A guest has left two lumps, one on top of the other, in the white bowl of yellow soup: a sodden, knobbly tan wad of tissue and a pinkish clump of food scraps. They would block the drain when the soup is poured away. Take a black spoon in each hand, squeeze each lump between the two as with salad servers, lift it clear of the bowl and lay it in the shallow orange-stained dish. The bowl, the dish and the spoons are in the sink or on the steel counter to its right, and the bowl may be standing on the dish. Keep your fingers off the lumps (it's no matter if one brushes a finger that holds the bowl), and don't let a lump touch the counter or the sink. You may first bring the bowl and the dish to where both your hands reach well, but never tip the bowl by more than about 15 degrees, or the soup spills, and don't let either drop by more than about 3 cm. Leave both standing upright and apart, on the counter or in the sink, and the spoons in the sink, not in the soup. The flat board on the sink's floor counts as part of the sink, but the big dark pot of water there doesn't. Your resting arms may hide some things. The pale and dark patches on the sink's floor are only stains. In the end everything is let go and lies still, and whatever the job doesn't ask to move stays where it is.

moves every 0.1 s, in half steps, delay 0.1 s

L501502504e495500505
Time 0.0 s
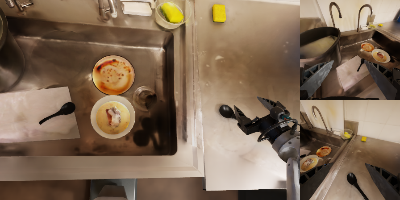C574 R597685299472558576594500535082e605651173 L399686281533559574591502459083e400645160

L504512513502506498500e482498515
L511526527501512494500e465496532
L516544538501518492500e450494551
L526560546500522490500e441492569
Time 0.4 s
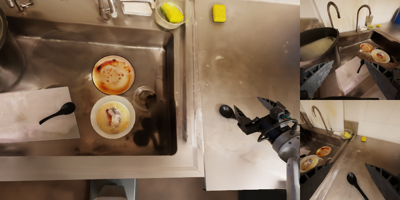C574 R597685299472558576594500535082e605651173 L400689285538556573589500454083e395644164

L532580547498526490500e437492584
L538596544497528492500e438494600
L545612537495530493500e442496613
L549622528493530495500e450500624
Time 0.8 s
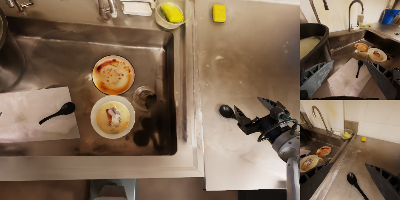C574 R597685299472558576594500535082e605651173 L407705295554553565578496438083e384643181

L549628516490532500500e461502628
L549628504490534502500e473506632
L547624492492534503500e485510630
L541616481493534505500e496512622
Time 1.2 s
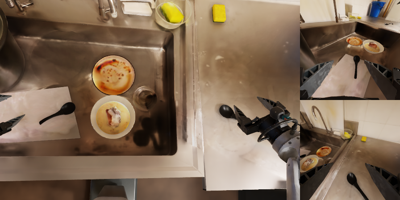C574 R597685299472558576594500535082e605651173 L417728298568554549562493422083e376644206

L535604476493534507500e506516610
L528588475493530507500e512516595
L519566479497526507500e515510581
L512544488499520506500e514508559
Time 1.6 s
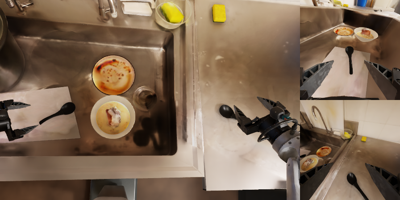C574 R597685299472558576594500535082e605651173 L423747294575558532544492411083e377647226

L505528493499512504500e510506533
L504510497500506502500e504504513
L500504498
L500502498
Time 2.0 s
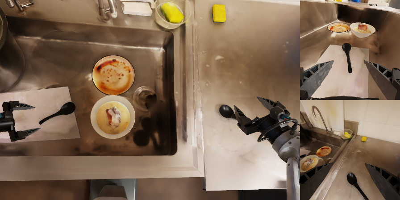C574 R597685299472558576594500535082e605651173 L424752293575560526537493408083e379648233

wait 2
R510512496500494500490
R519524491500488500490
R536544484498480500485
R543556481498474500490
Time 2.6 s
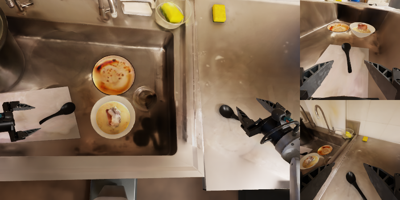C574 R599687298466557575591499541071e606650173 L425752293576560526537493407083e379648233

R538548486496482501494
R536548486496482501489
R538550484500474500490
R538548486498480500494
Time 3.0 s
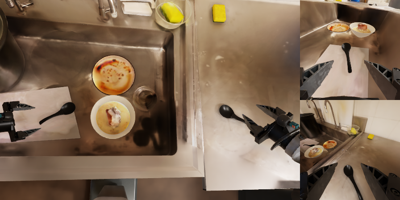C574 R606696294454557568583500556056e609648179 L425752293576560526537493407083e379648233

R538548486498480500490
R540552483498476500490
R538546487496482501494
R531538491498484500491
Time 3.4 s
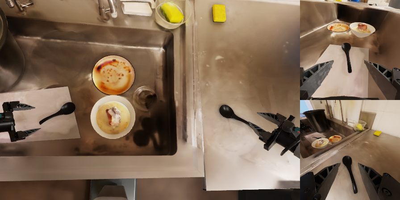C574 R614706290444557559573501569044e613647189 L425752293576560526537493407083e379648233

R527534491500482500491
R525532492498486498495
R520526497498488498500
R515520495498490500500
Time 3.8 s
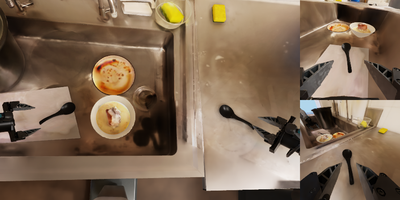C574 R619712288437557553565501576036e615646198 L425752293576560526537493407083e379648233

R510516496498494498500
R508512497498496498500
R508510497500494500500
R508512497
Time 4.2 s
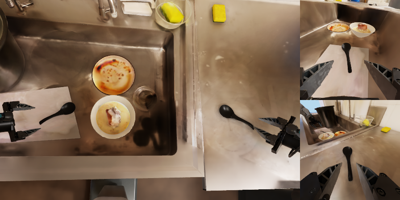C574 R621715288435557550561501579036e616645204 L425752293576560526537493407083e379648233

R508512497498496500500
R507510495498494500500
R508512497
R506510497500496498500
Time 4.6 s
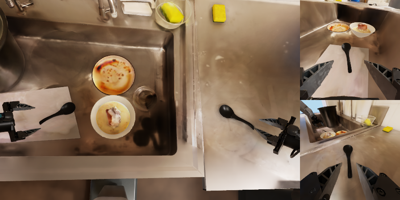C574 R622716287433557548559501581036e616645208 L425752293576560526537493407083e379648233

R502506498
hold
hold
hold
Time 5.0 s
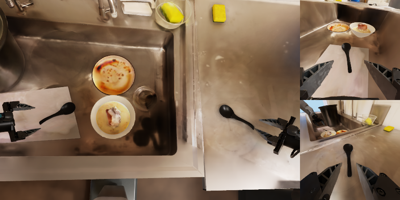C574 R623718287433558547558501582036e616645211 L425752293576560526537493407083e379648233

hold
R500506500 L504504499500500500482
R498510502 L506510501500500500482
R494516503 L508518501500500500473
R491520506498498500500 L510524500498500500481
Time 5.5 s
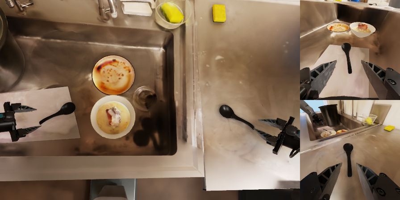C574 R623719287433557547558501582036e616645212 L425753293576560526537494407062e379648235

R491524506498498500494 L512528498498500500473
R491524506498496500494 L512528500500500500482
R491524506 L510528498498500500490
R490526504 L510526498
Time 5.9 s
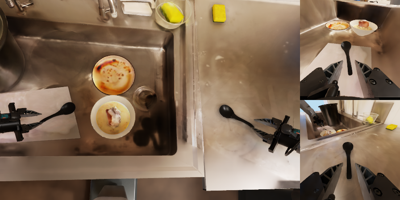C574 R621723288432557546556502583030e616645216 L428758293576560526537493407031e381650239

R491524506 L510524500
R491524506 L510522500
R491520506 L511520502
R492520503 L509518503
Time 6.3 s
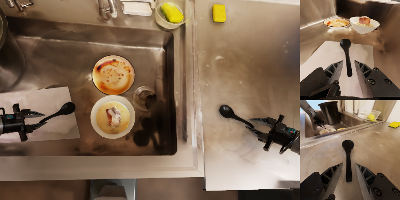C574 R619727289431557545556502583030e616646219 L429762294575560525537493407030e383653242

R496512503500500500469 L506512501500500500470
R498508500500500500469 L502506502500500500470
R500502500500500500483 L500502502502500500484
R500502500500500498488 L500502500500498500487
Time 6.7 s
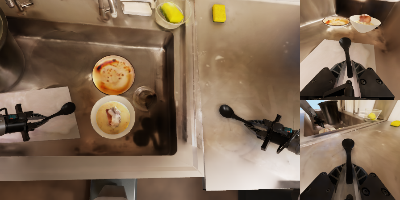C574 R618729290431557545556502583012e615647221 L430764294576560525537493407014e384654244

R500500500500500498488 L500500500500498500487
R500500498500500500488 L500500500500500500487
R503492495 L496490499
R507482495 L493482497
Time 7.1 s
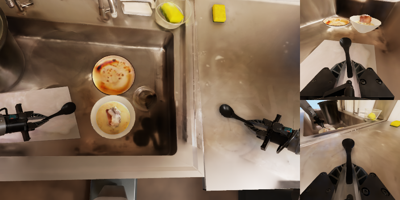C574 R618729290431558545556502583012e615646220 L431764294576560526537493407014e384654244

R508472499 L492472499
R504468501 L494470499
R498468502 L496470503
R497468505 L500470502
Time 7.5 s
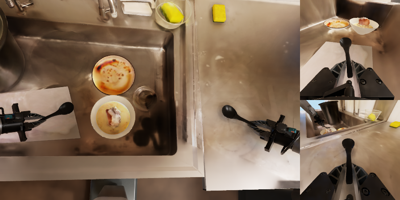C574 R619725289432558544555502583012e616645217 L429760293575560526537493407013e382651240

R495466507 L502468502
R493466507 L503468504
R493470507 L503470506
R493472507 L503474504
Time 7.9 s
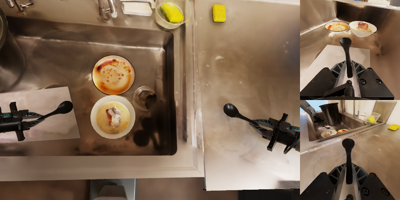C574 R618720289432558544556502583012e616645213 L429755293575561525537493407013e380649237

R497482505 L503482504
R498490502 L503492504
L502496502
L502496502
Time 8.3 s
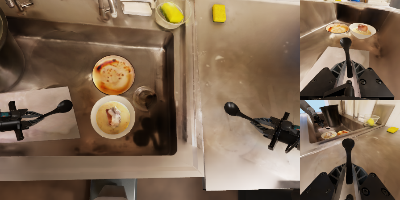C574 R618717290432558545556502583012e616645210 L429752294575560526537493407013e379648234

L502496502
hold
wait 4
R480490503499496494490
R460482505498492488490
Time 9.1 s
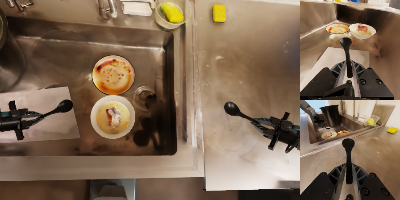C574 R617717289432559544555502583012e616645209 L430752294576560526537493407013e379647234

R443464512502488486490
R437460511501486484490
R431458514503486483490
R459474509502492489490
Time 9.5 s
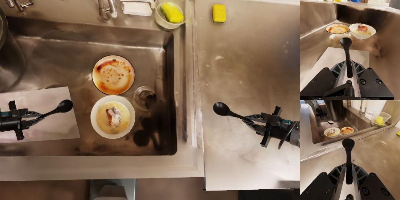C574 R606712291436568536548498588012e616646201 L430752294576560526537493407013e379647234

R457480507502490489490
R444482507499488484490
R427474510499484482490
R427482510499484482490
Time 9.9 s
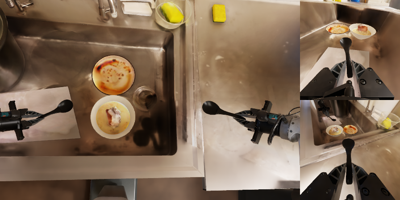C574 R596708292441575531540494591012e615646199 L430752294576560526537493407013e379647234

R425488513499482482490
R423492513499482480490
R451494510500488488490
R453494508500488490490
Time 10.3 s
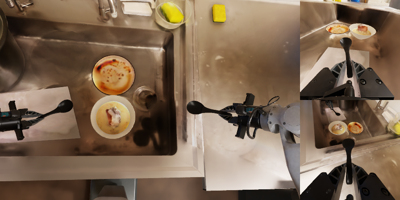C574 R584706294448582525531491595012e616645201 L430752294576560526537493407013e379647234

R451496508498490486490
R443494510500486488490
R455496508500488490490
R464498506498492490490
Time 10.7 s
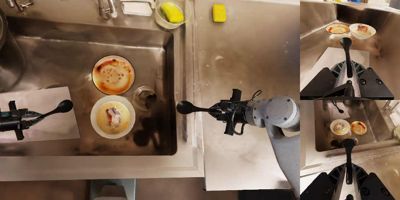C574 R574705295454586520522489597012e616644206 L430752294576560526537493407013e379647234

R471496507499494492490
R477496506501494494490
R481498505501494496490
R484498503
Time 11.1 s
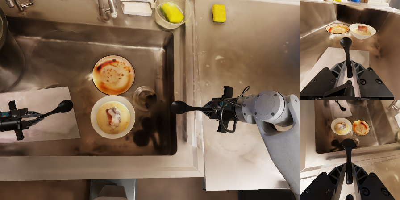C574 R569705296458589518519489598012e616643210 L430752294576560526537493407013e379647234

R486500502499498496490
R487500504
R487498504500496498490
R487498504500496498490
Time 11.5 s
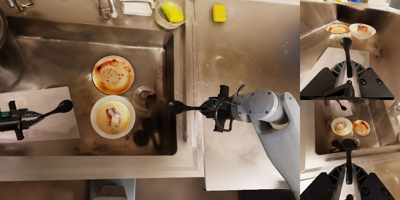C574 R567705296459590517517489598012e616642212 L430752294576560526537493407013e379647234

R490498502
R494500501
hold
hold
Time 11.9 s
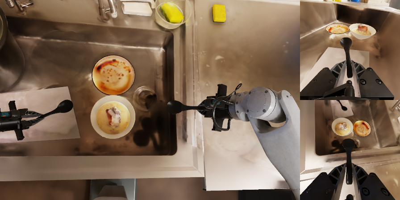C574 R565705297460590517515489598012e616642213 L430752294576560526537493407013e379647234

hold
R494502501500498498490 L502496500498500502490
R490504502499496496490 L506494499497502507490
R480506501501496494490 L514484502497504509490
R474508502501496494490 L519478503498504511490
R472510501499494494490 L519476503498504512490
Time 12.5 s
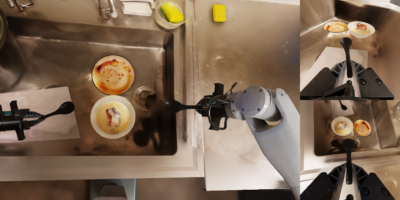C574 R563705297462591517513488598012e616641215 L431750293573565522535492407013e378646232

R472510501497494494490 L521474503498504512490
R472510501497494494490 L521474505498504511490
R472510501499494494490 L521474503498504511490
R472512501499492492490 L520476501496506513490
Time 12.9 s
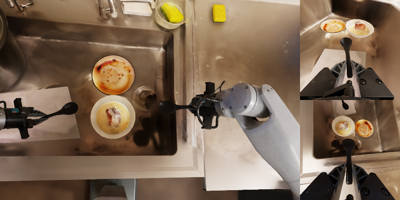C574 R558707298465593514510488599012e615640220 L435746293566573518533493406013e377644228

R472512501499492492490 L520476501496506513490
R472510501499494494490 L521476503498506511490
R472510501499494494490 L520476501498506511490
R472510501499494494490 L520476501496506513490
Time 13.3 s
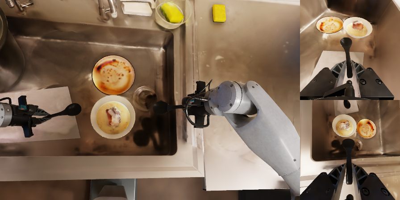C574 R553708298469594513505488599012e614639226 L438742292560579513530492405013e377643227

R472510501499494492490 L522476500496506513490
R472512501499494492490 L522478500496506513490
R470512501499494494490 L522478498496506513490
R472512501499494494490 L522478500498506512490
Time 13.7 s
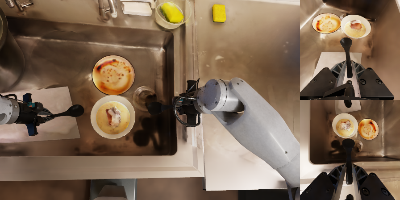C574 R548710299473596512502488599012e613638231 L441739292553584509529492405013e377642228

R472512501497494494490 L524478500498508512490
R472512501497492494490 L524480500496508513490
R474514502499494492490 L524482500496508513490
R478516502499496492490 L526482500496506511490
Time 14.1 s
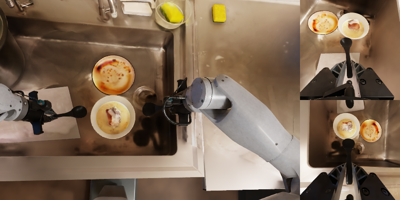C574 R542712299477597510497489599012e610637238 L445735291544590504525492404013e379640233

R476516502499494494490 L526484498496506511490
R476516502499494494490 L526484500496508513490
R476518504499494492490 L526484500496508515490
R476518504499494492490 L526484500496506513490
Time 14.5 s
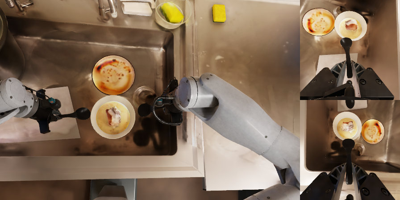C574 R537715300482598508493490599012e607636245 L450732291535594498523490403013e381637240

R476516504499494494490 L526484500496506513490
R486510502 L516492501497504509490
R488510502499498496490 L516492501499506506490
R486512502499498494490 L516492499498504511490
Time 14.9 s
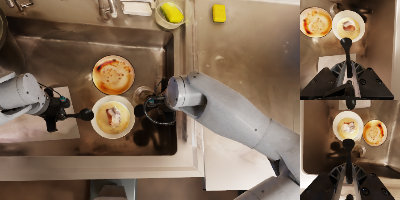C574 R533717300485599507489491599012e604636250 L454729290528596495520489403013e384634246

R486512500 L516490501497504509490
R486512502499498496490 L516490499497506507490
R488512504499498496490e481488521 L514492500497504509490e523472529
R486510502499496496490e479486522 L516492501499504508490e527468530
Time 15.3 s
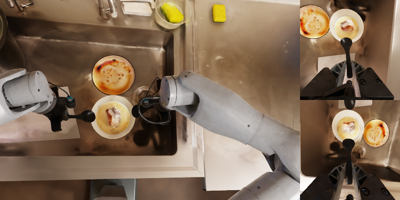C574 R531719301488599507488492599012e601636254 L457727290522597492518488403013e388632251

R492504503 L507496503499504506490
R490504504499498496490 L506496501499502506490
R492506503 L508494499497502507490
R490508502499498496490 L512494500499504506490
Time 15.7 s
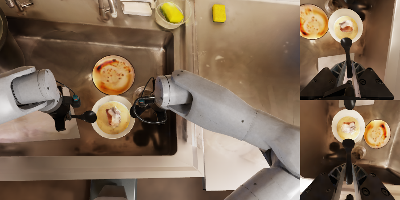C574 R529720301490599507486492599012e598634257 L458726290518598490517487402013e392628255

R492508499 L511494502499502506490e526470520
R492508499 L509496503e528466520
R492506501500498498490 L503496504499502506490
R492506501e486488512 L502496502499502506490
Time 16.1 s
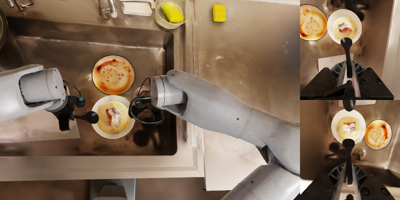C574 R527722301491599506485492598012e596634259 L461725290514598489517487402013e396623259

R494506501e486486512 L504496501
R497504505499498496490 L508496501499502504490e525474514
R495502505 L508496501e533466517
R492504501 L503496506501504506490
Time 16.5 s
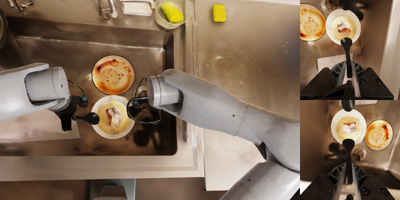C574 R526723301493600506483493598012e594632261 L462724289512598487516485402013e399620261

R494504501500498498490 L503498504499502506490
R496504501
R496504501 L504498501e526474508
R496504503 L504498499498502502490e532468509
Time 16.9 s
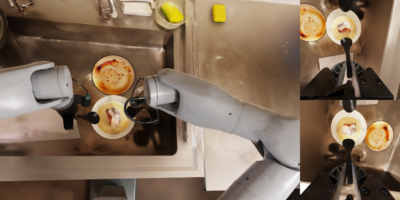C574 R524723301494600506482493598012e592632262 L463723289509599487515485402013e403617263

R494506503500500498490e486488511 L501496504501504508490
R494504503e484484511 L503498504
hold
Le512488502
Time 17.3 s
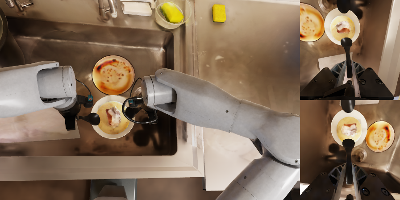C574 R523724301495600505482494598012e591631263 L464723289507599486514485402013e407613264

Le512488502
L496500503
hold
hold
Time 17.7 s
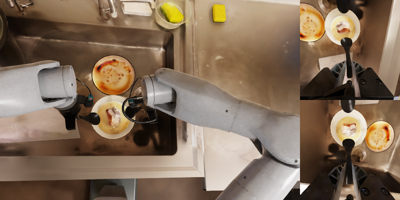C574 R523724302495600506482494598012e590630264 L464722289506599486514486402013e408612265

hold
hold
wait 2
R499506504498496500490 L504508497500496500490
R498512511498492500490 L506514497500492500490
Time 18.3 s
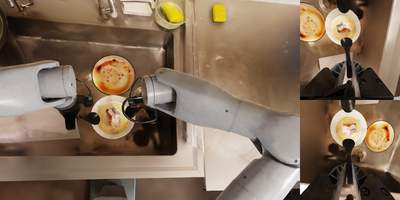C574 R523724302495600506482494598012e590630264 L463722290506599486515486402013e408611265

R496518515498490500490 L507520491500488502490
R496522513498488500490 L506522489500486502490e518494509
R496524511498490500490 L508524488500490500490e526488512
R495526507498492500490 L501526494503494504490
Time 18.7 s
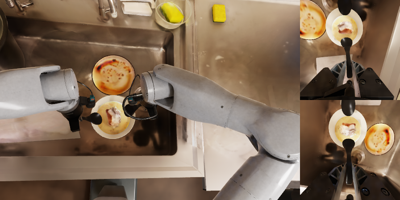C574 R522727305493600504474494596012e588631266 L465727289507599488524487404013e410613266

R496528503 L503526495
R498530500 L505530493
R493528497 L510526498e529500517
R489526494 L512524502e536496518
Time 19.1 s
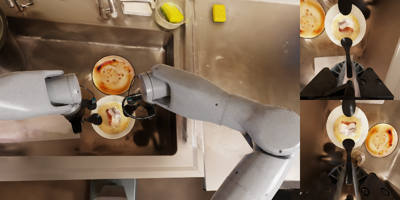C574 R521732306493600504472494596012e586634268 L466732288507599489526488404013e413614269

R485516492 L511516506
R483508493 L515508506
R481502493 L519502503
R481502493 L519500505
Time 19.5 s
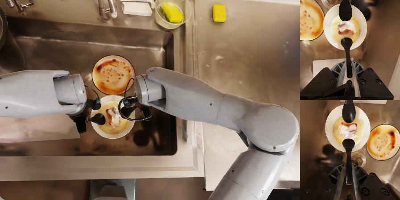C574 R519735305493600503472495596012e584636269 L469734289506599489526488404013e418613271

R481500493 L517500505e528492508
R481498493e485494509 L517500505e530490507
R485492494e487488506 L509492507
R491484497 L507484505
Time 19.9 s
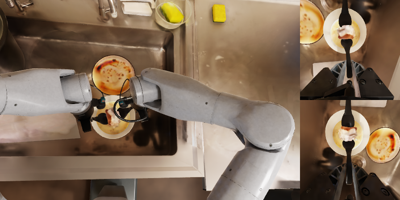C574 R515735304493600503472495596012e582635270 L472734290506599489526488404013e422612273

R494476499 L507476505
R496472499 L507472505
R496470501 L505470505e512472490
R496472503 L505470505e514470488
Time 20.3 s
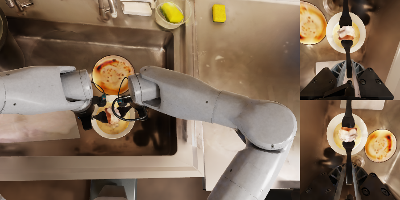C574 R514731304493600503472495596012e581633271 L473730291506599489526488404013e422610272

R496474503 L501474508
R498476500 L501480506
R498486500 L500488502
R500494498 L500496502
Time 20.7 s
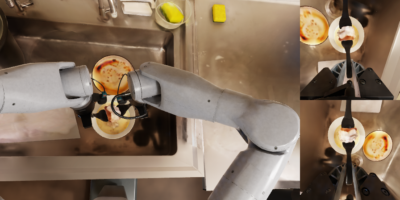C574 R514726305493600504472495596012e581630270 L473725292506599489526488404013e424605270

hold
hold
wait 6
R499500506 L499498508
R500498514 L501498516
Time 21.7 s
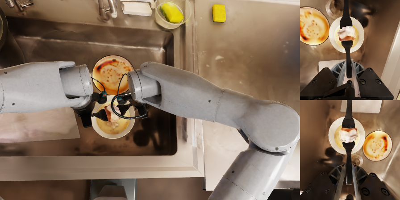C574 R514726305493600503472495596012e581630270 L473725292506599489526488404013e424605270

R500498522 L500498524500502500490
R498498527500502500490 L498500527
R499498529 L499500529500502500490
R498498527500504500490 L499500529e523498506
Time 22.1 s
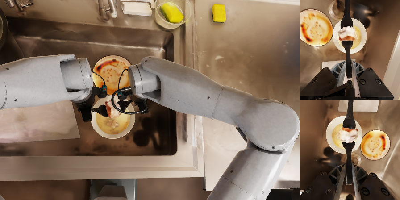C574 R514725309493600503473495596012e580630271 L473724297506599489525488404013e426606270

R498500525 L499500529500504500490e523498506
R498500525500504500490 L497500529
R498502525 L497502531500504500490
R498502523500504500490 L497504529500504500490
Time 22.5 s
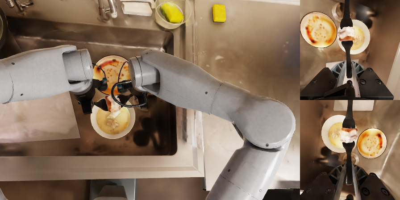C574 R514725314493600503475495597012e578630272 L473724303506599489522487403013e429606272

R498502523500504500490 L497502529500504502490
R498502523500504500490 L496502527500504502490
R498502525502504500490 L498504527500504500490
R498502525500506500490 L496504527500504500490
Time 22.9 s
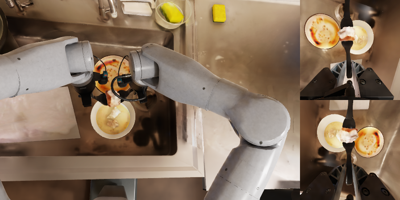C574 R514725318493600503478495597012e576630273 L473724309506599489519488403013e432607273

R498504523 L497504529500506500490
R500504522500504500490 L497504529
R500506522502504498490 L499506529500504500490
R498506523500506500490 L499508529500506500490
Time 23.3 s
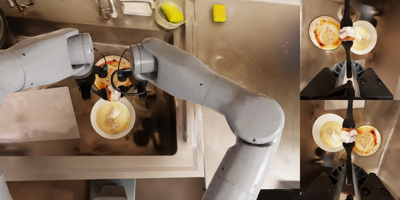C574 R514725322493600504482495598012e574631274 L473724314505599488516488402013e434610275

R498508523 L496508527
R500508522500504500490 L496508527500504500490
R499508520502506498490 L498510527500506502490
R499508520 L498510527
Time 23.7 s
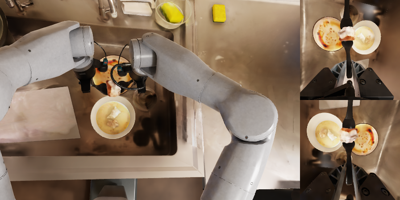C574 R514726327493600504485495599012e571633275 L472725320505599488512488402013e437613277

R498512523500504500490 L498512525500504500490
R498516523 L498516525
R499520518 L497522521
R499524516 L499524518
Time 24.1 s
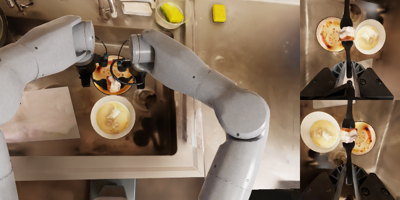C574 R514728331493600504488495599012e568635277 L472727325505599488510488401013e439617279

R499526516 L499526516
R499528518 L498526514
R501528516 L498528512
R500530512 L500528510
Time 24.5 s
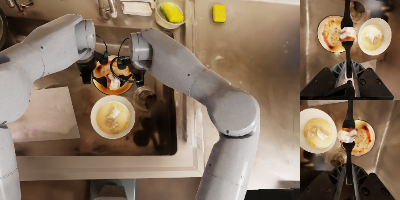C574 R513732334493600504488495599012e566638278 L472731329505599488510488401013e441621281

R500530510 L499530506
R499532508 L499530504
R501532506 L499532504
R501532506 L498532502
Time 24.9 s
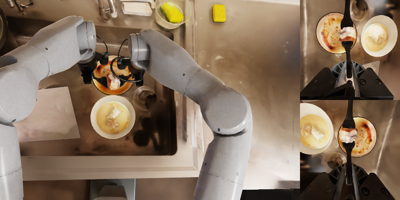C574 R513737336493600504488495599012e563641279 L472737331505599488510488401013e443626282

R505530505 L496528501
R507526503 L492526499
R513516504 L486516500
R517508505 L481508497
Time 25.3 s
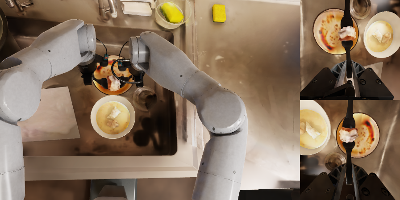C574 R514743336493600504488496599012e562645279 L471742331505599488510487401013e443630283

R523500506 L477500498
R527498506 L475496498
R523492506 L478488500
R517486503 L482486499
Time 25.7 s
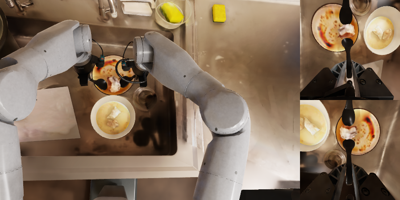C574 R517743337493600504488495599012e563645279 L468742330505599488510487401013e442630283

R515480504 L486480498
R514476502 L486476498500502502490
R514474502502500498490 L488472498
R514474500 L489472496
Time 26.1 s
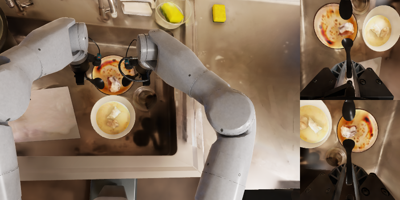C574 R520739337493600504488495599012e566642278 L465738330504599488509488401013e440626282

R512474496501500496490 L490474491499498504490
R509474492 L492474487
R504476489501500496490 L497476484
R504478487501498496490 L499476482500500502490
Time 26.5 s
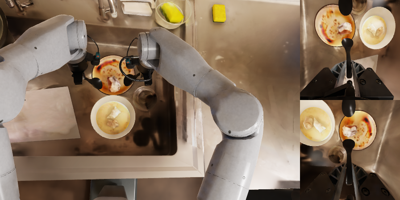C574 R521734336495600504488495599012e568638277 L464734329502599488510487401013e439622281

R502478486 L499478482501498504490
R502480486501498496490 L501478482
R501482484 L503480479500498502490
R501482482499498496490 L502482477500498502490
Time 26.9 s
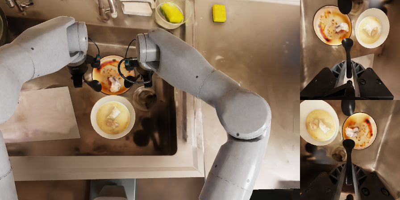C574 R521729332497600505486495599012e570634276 L464729324500599487511487401013e438616279

R503486479 L502486475498498502490
R503490479501498496490 L502488473498498502490
R503494479 L504490473501498504490
R501494480502496498490 L503492471
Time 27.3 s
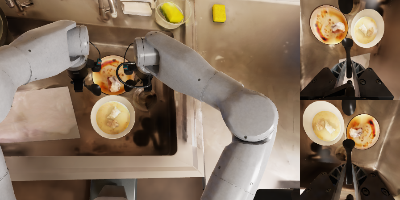C574 R521727327499600504485496599012e572632275 L465726319498599487512487402013e437612277

R502494477502496498490 L503494469500498502490e484488490
R503494479501498496490 L501494471498496502490
R503496479 L503494471
R501496480502498498490 L502494473500498502490
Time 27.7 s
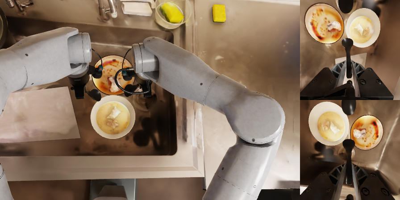C574 R520726323501600504484496599012e574630274 L466725313497599486514487402013e435609275

R502498477 L501496471
R502500477502498498490 L503498471
R502500475 L501498469500498500490
R502500475502498498490 L501498469
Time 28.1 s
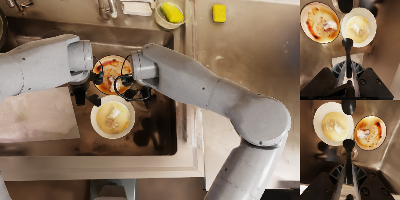C574 R520725318502600505482496598012e576629273 L466725308496599487515487402013e433607274

R502500475e505484493 L501498469500498502490
R500500478e503484495 L501498471
R504500487 L501500482
R502500488 L499500484
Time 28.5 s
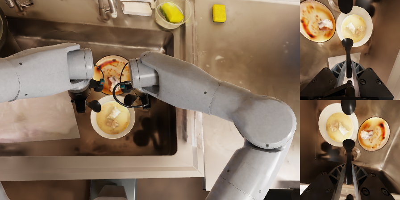C574 R520725313503600505482495598012e577627272 L467724303495599487516488402013e432605272

R504502485502498498490 L499500482
R502502486 L501500482
R502502488 L501500484498498500490
R504502489 L499500484e507490495
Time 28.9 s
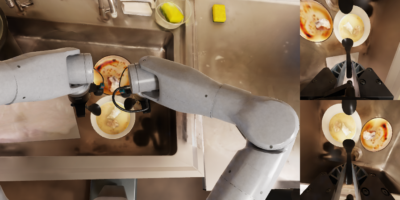C574 R520725310503600505481495598012e578626271 L467725300495599487516488402013e431605272

R502502489e497484496 L500500486e509488494
R502502489e493482497 L496502487
R503500495 L496502490
R501502494 L498502490
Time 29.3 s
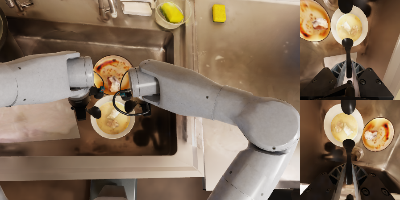C574 R520725307503600506481495598012e578624270 L467725297495599486517487402013e432603271

R501504494 L499502492
R501504492 L498502490
R503502493e494488499 L498500490
R503502493e492484499 L498500490
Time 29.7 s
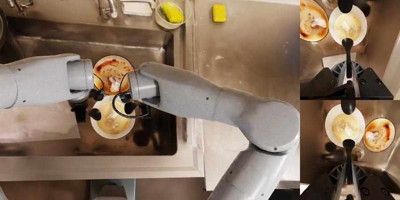C574 R520726305503600506481495598012e578624270 L467725295495599486517487402013e432603271

R501502496 L499500492e510492496
R499502494 L499502492e510490496
R501504494 L497502492
R501502494 L498502490
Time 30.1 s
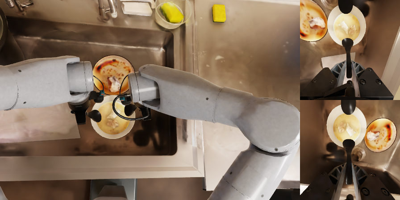C574 R520726304503600506481495598012e578622270 L467725294495599486517487402013e432602270

R503502493e492486499 L499502492
R503502493e492482499 L499502492
R503502495 L499502492
R499502496 L499500492
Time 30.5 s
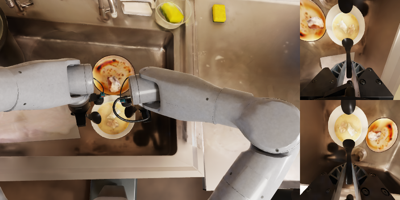C574 R521726302503600506481495598012e577620269 L467726292495599486517487402013e432602270

L497500496
hold
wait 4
R500510500 L500508502502500502490
R498518498500502498490 L503516504
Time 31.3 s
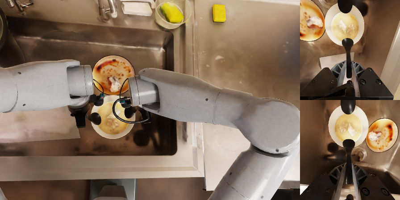C574 R520726302503600506481495598012e577620270 L467726292495599487517488402013e432602270

R497524496497504496490 L504524501503502504490
R496526499500504498490 L507526505505502503490
R496528499500504498490e478502512 L509528503
R495530497e476500512 L506528501
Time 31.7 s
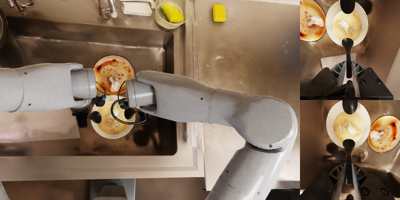C574 R520731301505600505483496598012e575623271 L468730293493599489517491402013e434604272

R499528504 L506530499
R496526503 L506530499
R496526499 L506528499
R494526499 L508526501
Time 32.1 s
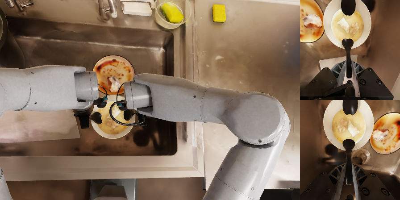C574 R519736301506600505483496599012e572624273 L468735293493599490517491402013e435608275

R492522499e477498508 L510522500e518514511
R490516500e475494508 L512518500
R490512504500500502490 L510516500502500500490
R490514504501500506490 L510516500501500496490
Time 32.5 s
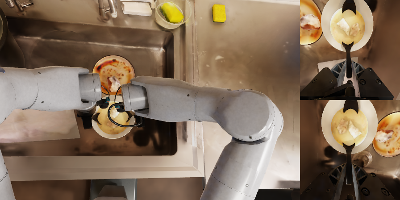C574 R518740301506600505484496599012e569625275 L470739294493599490517491402013e437611276

R492516501499500506490 L508516499501502494490
R494514501499500506490e498500500 L506516499501500494490
R496512503499500508490e500498500 L504514499501500494490
R498508502499500506490 L506512497499500492490
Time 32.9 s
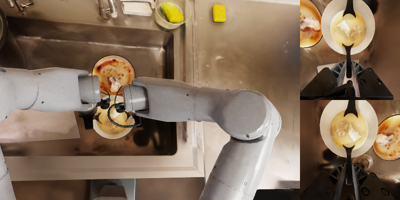C574 R516744300501600504483496599012e569627275 L472742294497600491516492402013e437613277

R496504503499502508490 L504508497500500490490
R498504502498502512490 L504506497500498490490
R498498502498500512490 L504500497500498490490
R498492502500500510490 L506494499500500490490
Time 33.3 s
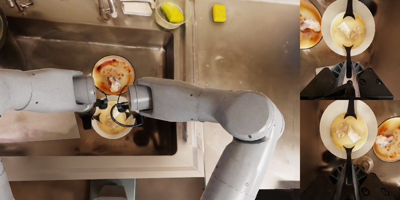C574 R516745300495600503484496599012e571627275 L472743294503600492517491402013e433613277

R496482501499500506490 L506484499501500492490
R496474501 L506476499
R496470503501500504490 L504472499
R496468503 L504470499499500496490
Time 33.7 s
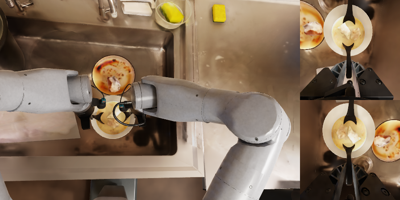C574 R516741300492600503484496599012e573625273 L472740294507599492516491402013e431612275

R496468503499500504490 L506470501
R495468505 L506470501
R495468505 L506470501
R494466503501500504490 L504468501501500496490
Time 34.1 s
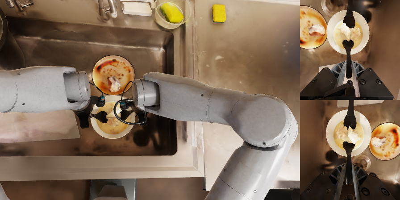C574 R516736301491600502484497599012e575622271 L472735294508599492517491402013e429608273

R496466503 L506468501
R496468503 L506470501
R494468503501500504490 L506470501
R494468503 L506470499
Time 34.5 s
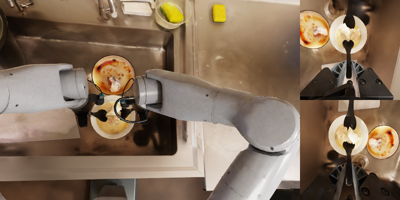C574 R516730301490599502484496599012e576618269 L472729294509599493517491402013e427604270

R496470503 L506472499
R496474503 L506476499
R496484503 L506486499
R496492503 L506494499
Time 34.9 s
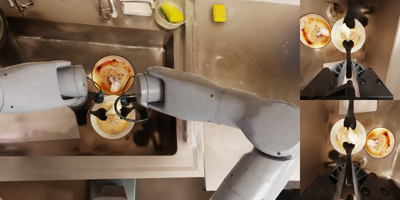C574 R516726301489599502484496599012e577616268 L472724295509599493517492402013e427601268

R496496501 L506498497
R496496501 L506498497e492504499
R496496501 L506498497
R496496501 L506500497
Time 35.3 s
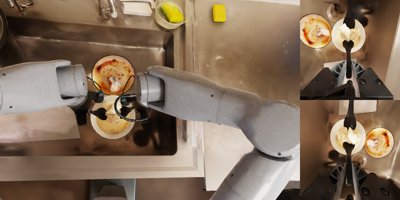C574 R516725301489599502484496599012e577616268 L472724295509599493517492402013e426601267

R496498501 L504500497
L504500497
hold
hold
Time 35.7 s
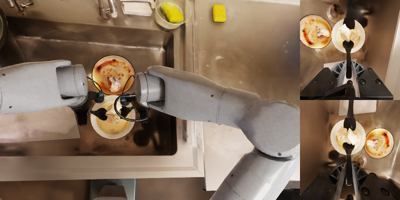C574 R515725301489599502484496599012e577616268 L472723295509599493517492402013e426601267

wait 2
R499498508 L499500508500500498490
R501498516500500502490 L499498516
R500498524 L498498527
R500500526502502502490 L499500531502500500490
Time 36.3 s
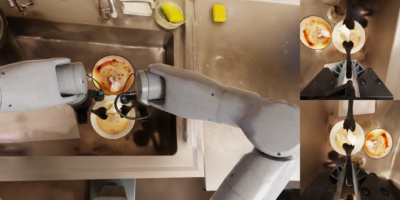C574 R515724303487599502484496599012e577616268 L473723296510599492516491402013e426602268

R501500528 L497500531504502499490
R501500528502502500490 L497500531
R499498529502504500490 L497500531
R498500527 L497500531
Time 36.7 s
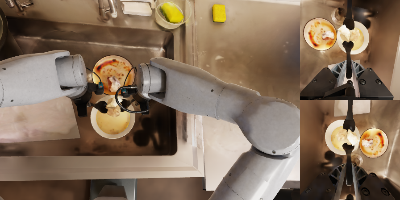C574 R515724308487599503486495599012e576616269 L472723302511599494515492402013e426603269

R498500527 L497500531502500500490
R499500529500502502490 L497500531
R498500527 L497500531502500500490
R500502526502502500490 L499500531504502499490
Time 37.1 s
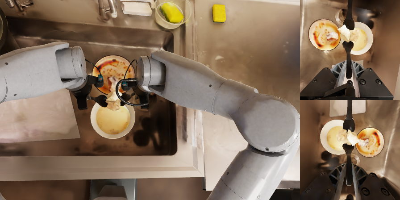C574 R515724314486599504488494599012e574617270 L472723308512599494515492401013e428604270

R498502527 L497502531
R498502527502502500490 L497502531
R498500527 L497502531
R498500527500502502490 L499500531502500500490
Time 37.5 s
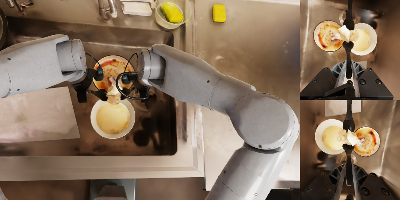C574 R515724319485599505490493599012e573619271 L472723313512599495514493401013e429606272

R498502527 L497502531
R498504527502502500490 L497502531502502500490
R498504525502502500490 L497504531
R498504525 L497504531
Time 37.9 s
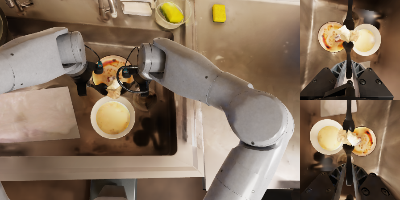C574 R515724324484599506491493599012e571620272 L472723318513599496514494401013e430608273

R498506527500502500490 L499506531502500500490
R496506527502502500490 L497506531
R496506525502502502490 L497506531502502500490
R498506525 L499506531
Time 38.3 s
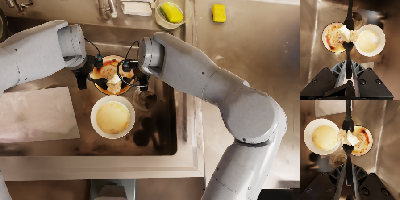C574 R515725329484598507493491599012e569622274 L472724325514599497513495401013e432611275

R498506525500502500490 L499506531504500499490
R496506525 L499506531
R496508525502502500490 L497508531
R498512523 L499510531
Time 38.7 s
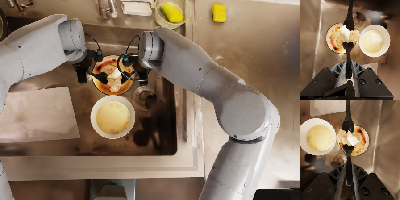C574 R515726335483598508495491599012e566624276 L471725330515599498513496401013e434614277

R498514523500502500490 L499512529502502500490
R498516523 L498514527
R495516521500502500490 L498516527
R497516521 L498516527
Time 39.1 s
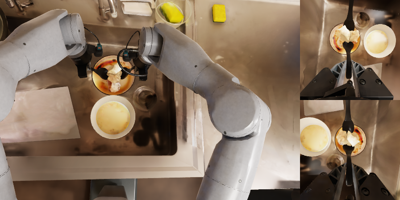C574 R514728340483598509496490599012e563628277 L471727336515599498512496401013e436618279

R497516521502502502490 L498516527502502502490
R497516521 L498514527
R497516521 L498514527
R498516523500502500490 L498516527502500500490
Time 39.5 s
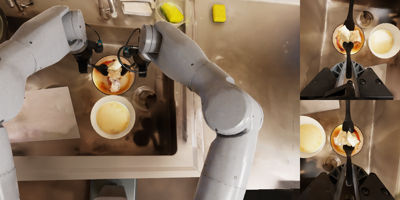C574 R514731344482598510498489599012e561631278 L471730341515599499511497401013e439623281

R497520521 L498518527
R497522519 L498520525
R496524515 L499522520502502500490
R498526512 L499524518
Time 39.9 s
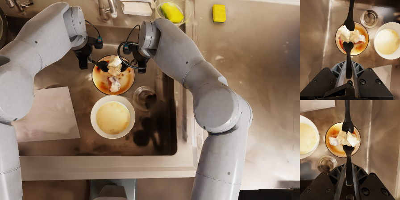C574 R514733348481598511499489599012e558635280 L471732345516599499512497401013e441629283

R497530509500500500490 L498526514
R499530508 L500528512
R503530506 L495526509
R507526505 L491524508
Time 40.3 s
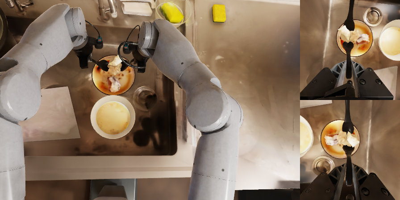C574 R514739351481598511499489599012e555641280 L471738348516599500511498401013e443635284

R514518502 L484516503
R520512501 L480510501
R522502500 L476498504
R526496500 L476492504
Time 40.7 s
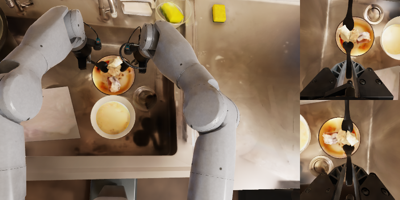C574 R515742351480597511499489599012e554643281 L469741348517599499510497401013e442637284

R522488500 L478484504
R518482499 L481478505
R516478499 L483472507
R516476499 L485470507
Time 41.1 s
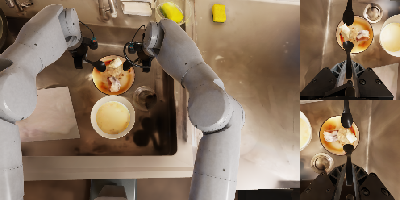C574 R518739352480597511499489599012e556641280 L466738347517599499510497401013e440635284

R514474500 L487470506
R512474500 L487470504
R512476498 L487472504
R512478498 L487474506
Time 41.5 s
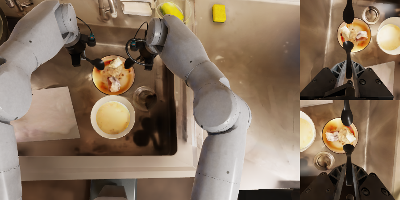C574 R520733352480597511499488599012e558638280 L465733348517599499510497401013e439631283

R510488498 L489486506
R506498499 L490494504
R506504497 L492498503
R506504497 L493498505
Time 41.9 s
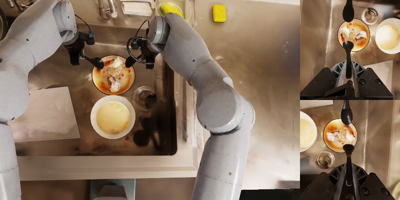C574 R520731352480597511499488599012e559636279 L465730347517599499510497401013e438629283

R506502497 L491498506
R504502497 L493498505
R504502499 L495498505
L496498503
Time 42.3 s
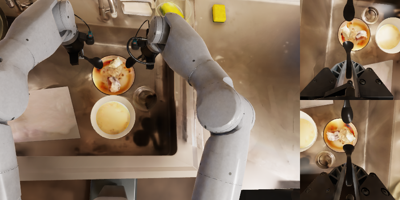C574 R521731351481598511499489599012e559636279 L464730348516599499510497401013e438629282

hold
hold
hold
hold
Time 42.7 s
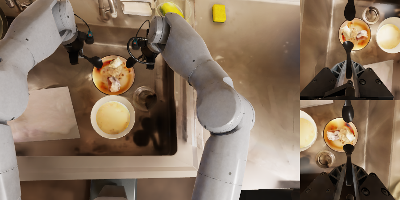C574 R521731352481598511499489599012e560636279 L464730348516599500510498401013e438629282

R500504498502508502490 L498504498502496498490
R502506498505514503490 L496506499503492495490
R503508493505524507490 L493508495505486491490
R505508493506532511490 L493510495506482487490
R504512489506534513490 L493512493504480485490
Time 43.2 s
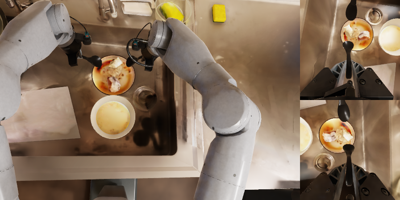C574 R521733352481597516510486598012e562635279 L462731348519598503516500401013e435628282

R507512491508534513490 L493512493504480485490
R506514489506534513490 L493512493506482485490
R506514489506534513490 L491512493506482485490
R506514489506534513490 L493510493506482485490
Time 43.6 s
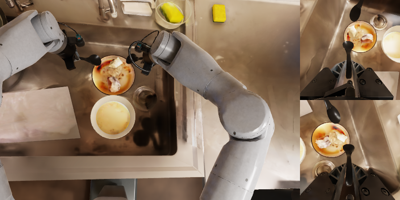C574 R522735351478593529538481591012e573637275 L460735347528595512532502405013e426627279

R504514487506534513490 L493510493506480485490
R506516487506534513490 L493512493506480485490
R506516487506534513490 L493512493506482485490
R506516487506534513490 L495512493506482485490
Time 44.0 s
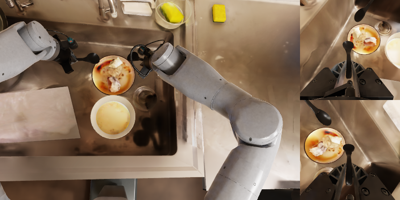C574 R523737350479589540561480577012e580642272 L457737347535591521545503411013e418628276

R504516487508534513490 L494514491506480485490
R504516487508534513490 L492514491506480485490
R504516487506534513490 L492514491505482483490
R504518489506534513490 L493514493506482485490
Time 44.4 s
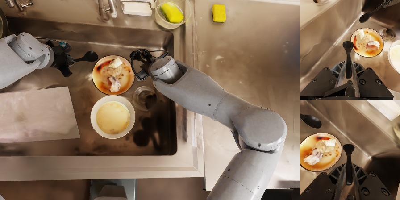C574 R524740349483585550579482558012e585648268 L456739346540586530557502418013e410630273

R504518489506534513490 L493516493504480485490
R504524487506532511490 L495518493504484485490
R504528487506528509490 L493520493504486487490
R502532488504524510490 L495524493504486489490
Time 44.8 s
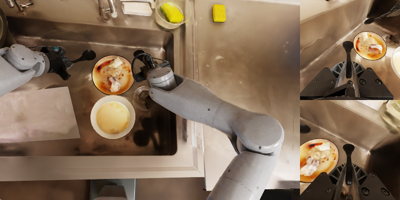C574 R526743348489580559592486536012e587654266 L453742345544581539567499426013e405633270

R500532490504522510490 L497526494503488491490
R499530492503522508490 L497530492503490491490
R501530492503522508490 L497528496503488491490
R501530494505522507490e491538493 L493530495503488491490
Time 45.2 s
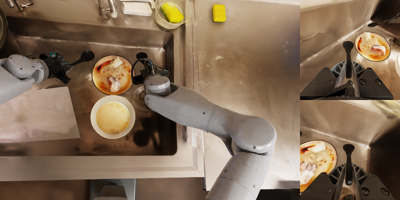C574 R527749346494578563598491520012e586660266 L452747344545577545573497432013e403638269

R503530491503522508490e491538493 L495528497503490491490
R501530492503516506490 L493530497503488491490
R499530494503512504490 L494528499505488491490
R501528494500506502490 L495530497503490493490
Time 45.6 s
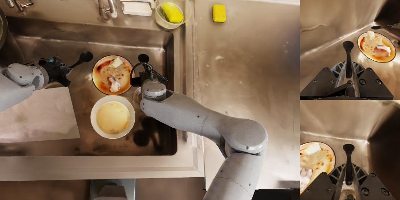C574 R527754346499576565600494508012e584666265 L451752344546574550577494437013e402642268

R501526492 L493532497501490494490
R501526492 L498528498501494496490
R500528488 L499528496
R501534484 L501526496
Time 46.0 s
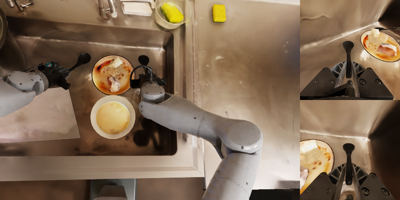C574 R527758345500575566600495505012e582669264 L450758343545571554581492442013e402647268

R501534484 L501526496
R502532486 L501524494
R502530488 L500526490
R500520490498500500520 L503518491498500498520
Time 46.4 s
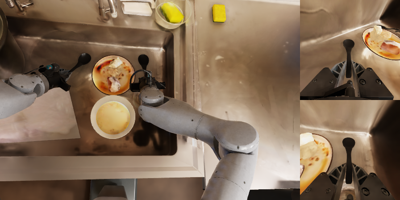C574 R527763343500575566600495505012e581671264 L449762343545570555581493442013e403651268

R501512492498500500520 L503510493498500498520
R499504496500500500516 L504502497500500500515
R500498498 L504498499
R501488492 L501488494
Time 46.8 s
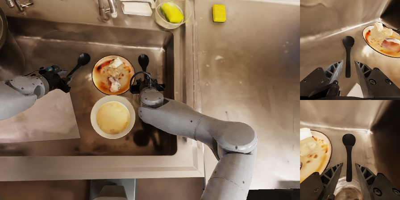C574 R527766342500575566600495505031e581672264 L449765342545571554581492442031e403652268

R500480488 L494478491
R502474488 L488474490
R504472487 L488474490
R504472489 L490472491
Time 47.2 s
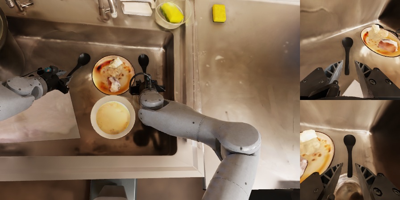C574 R527762339500575566600495506031e583670263 L448761340546571554581492442031e401649267

R502470489 L491472493
R503468491 L493472495
R501468494 L495470495
R504470497 L497470496
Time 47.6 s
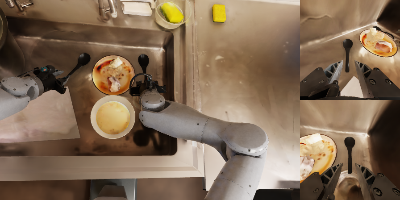C574 R527757337500575566600495506031e586668262 L446755338545571554581492442031e398644264

R502468498 L498470498
R504468497 L496470499
R502468498 L496468499e480486479
R504468497 L498468498e482488479
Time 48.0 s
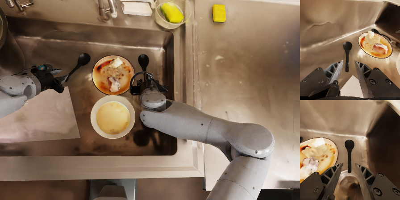C574 R527751337500575566600495506031e588665262 L446750338545571554581492442031e395641262

R502468498 L500468500
R502470498 L500470500
R502472498 L498474498
R502482500 L498484500
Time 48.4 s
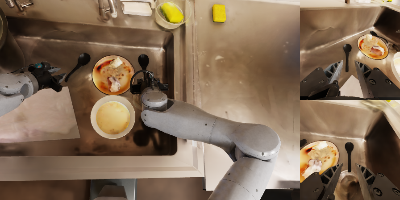C574 R527746336500575566600495506031e590663261 L446744337546571554581492442031e392638258

R502492500 L498494500
hold
hold
hold
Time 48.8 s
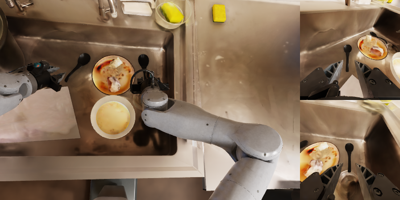C574 R527744336500575566600495506031e590662261 L445743337545571554581492442031e392637258

hold
hold
hold
hold
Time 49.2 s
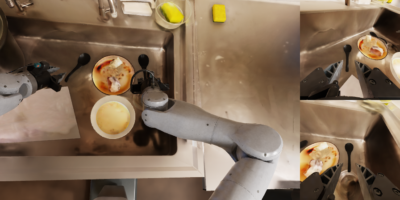C574 R527744336500575566600495505031e591662261 L445743337545571554581492442031e392637258

hold
hold
hold
hold
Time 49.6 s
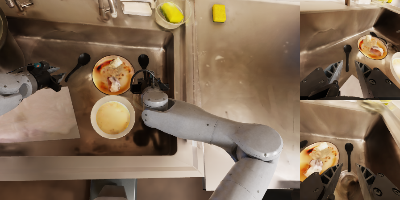C574 R527744336500575566600495505031e591662261 L445743337545571554581492442031e391637258

hold
hold
hold
hold
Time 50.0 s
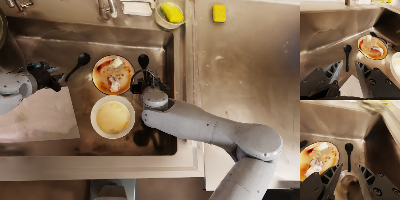C574 R527744336500575566600495505031e591662261 L445743337545571554581492442031e391637258

done
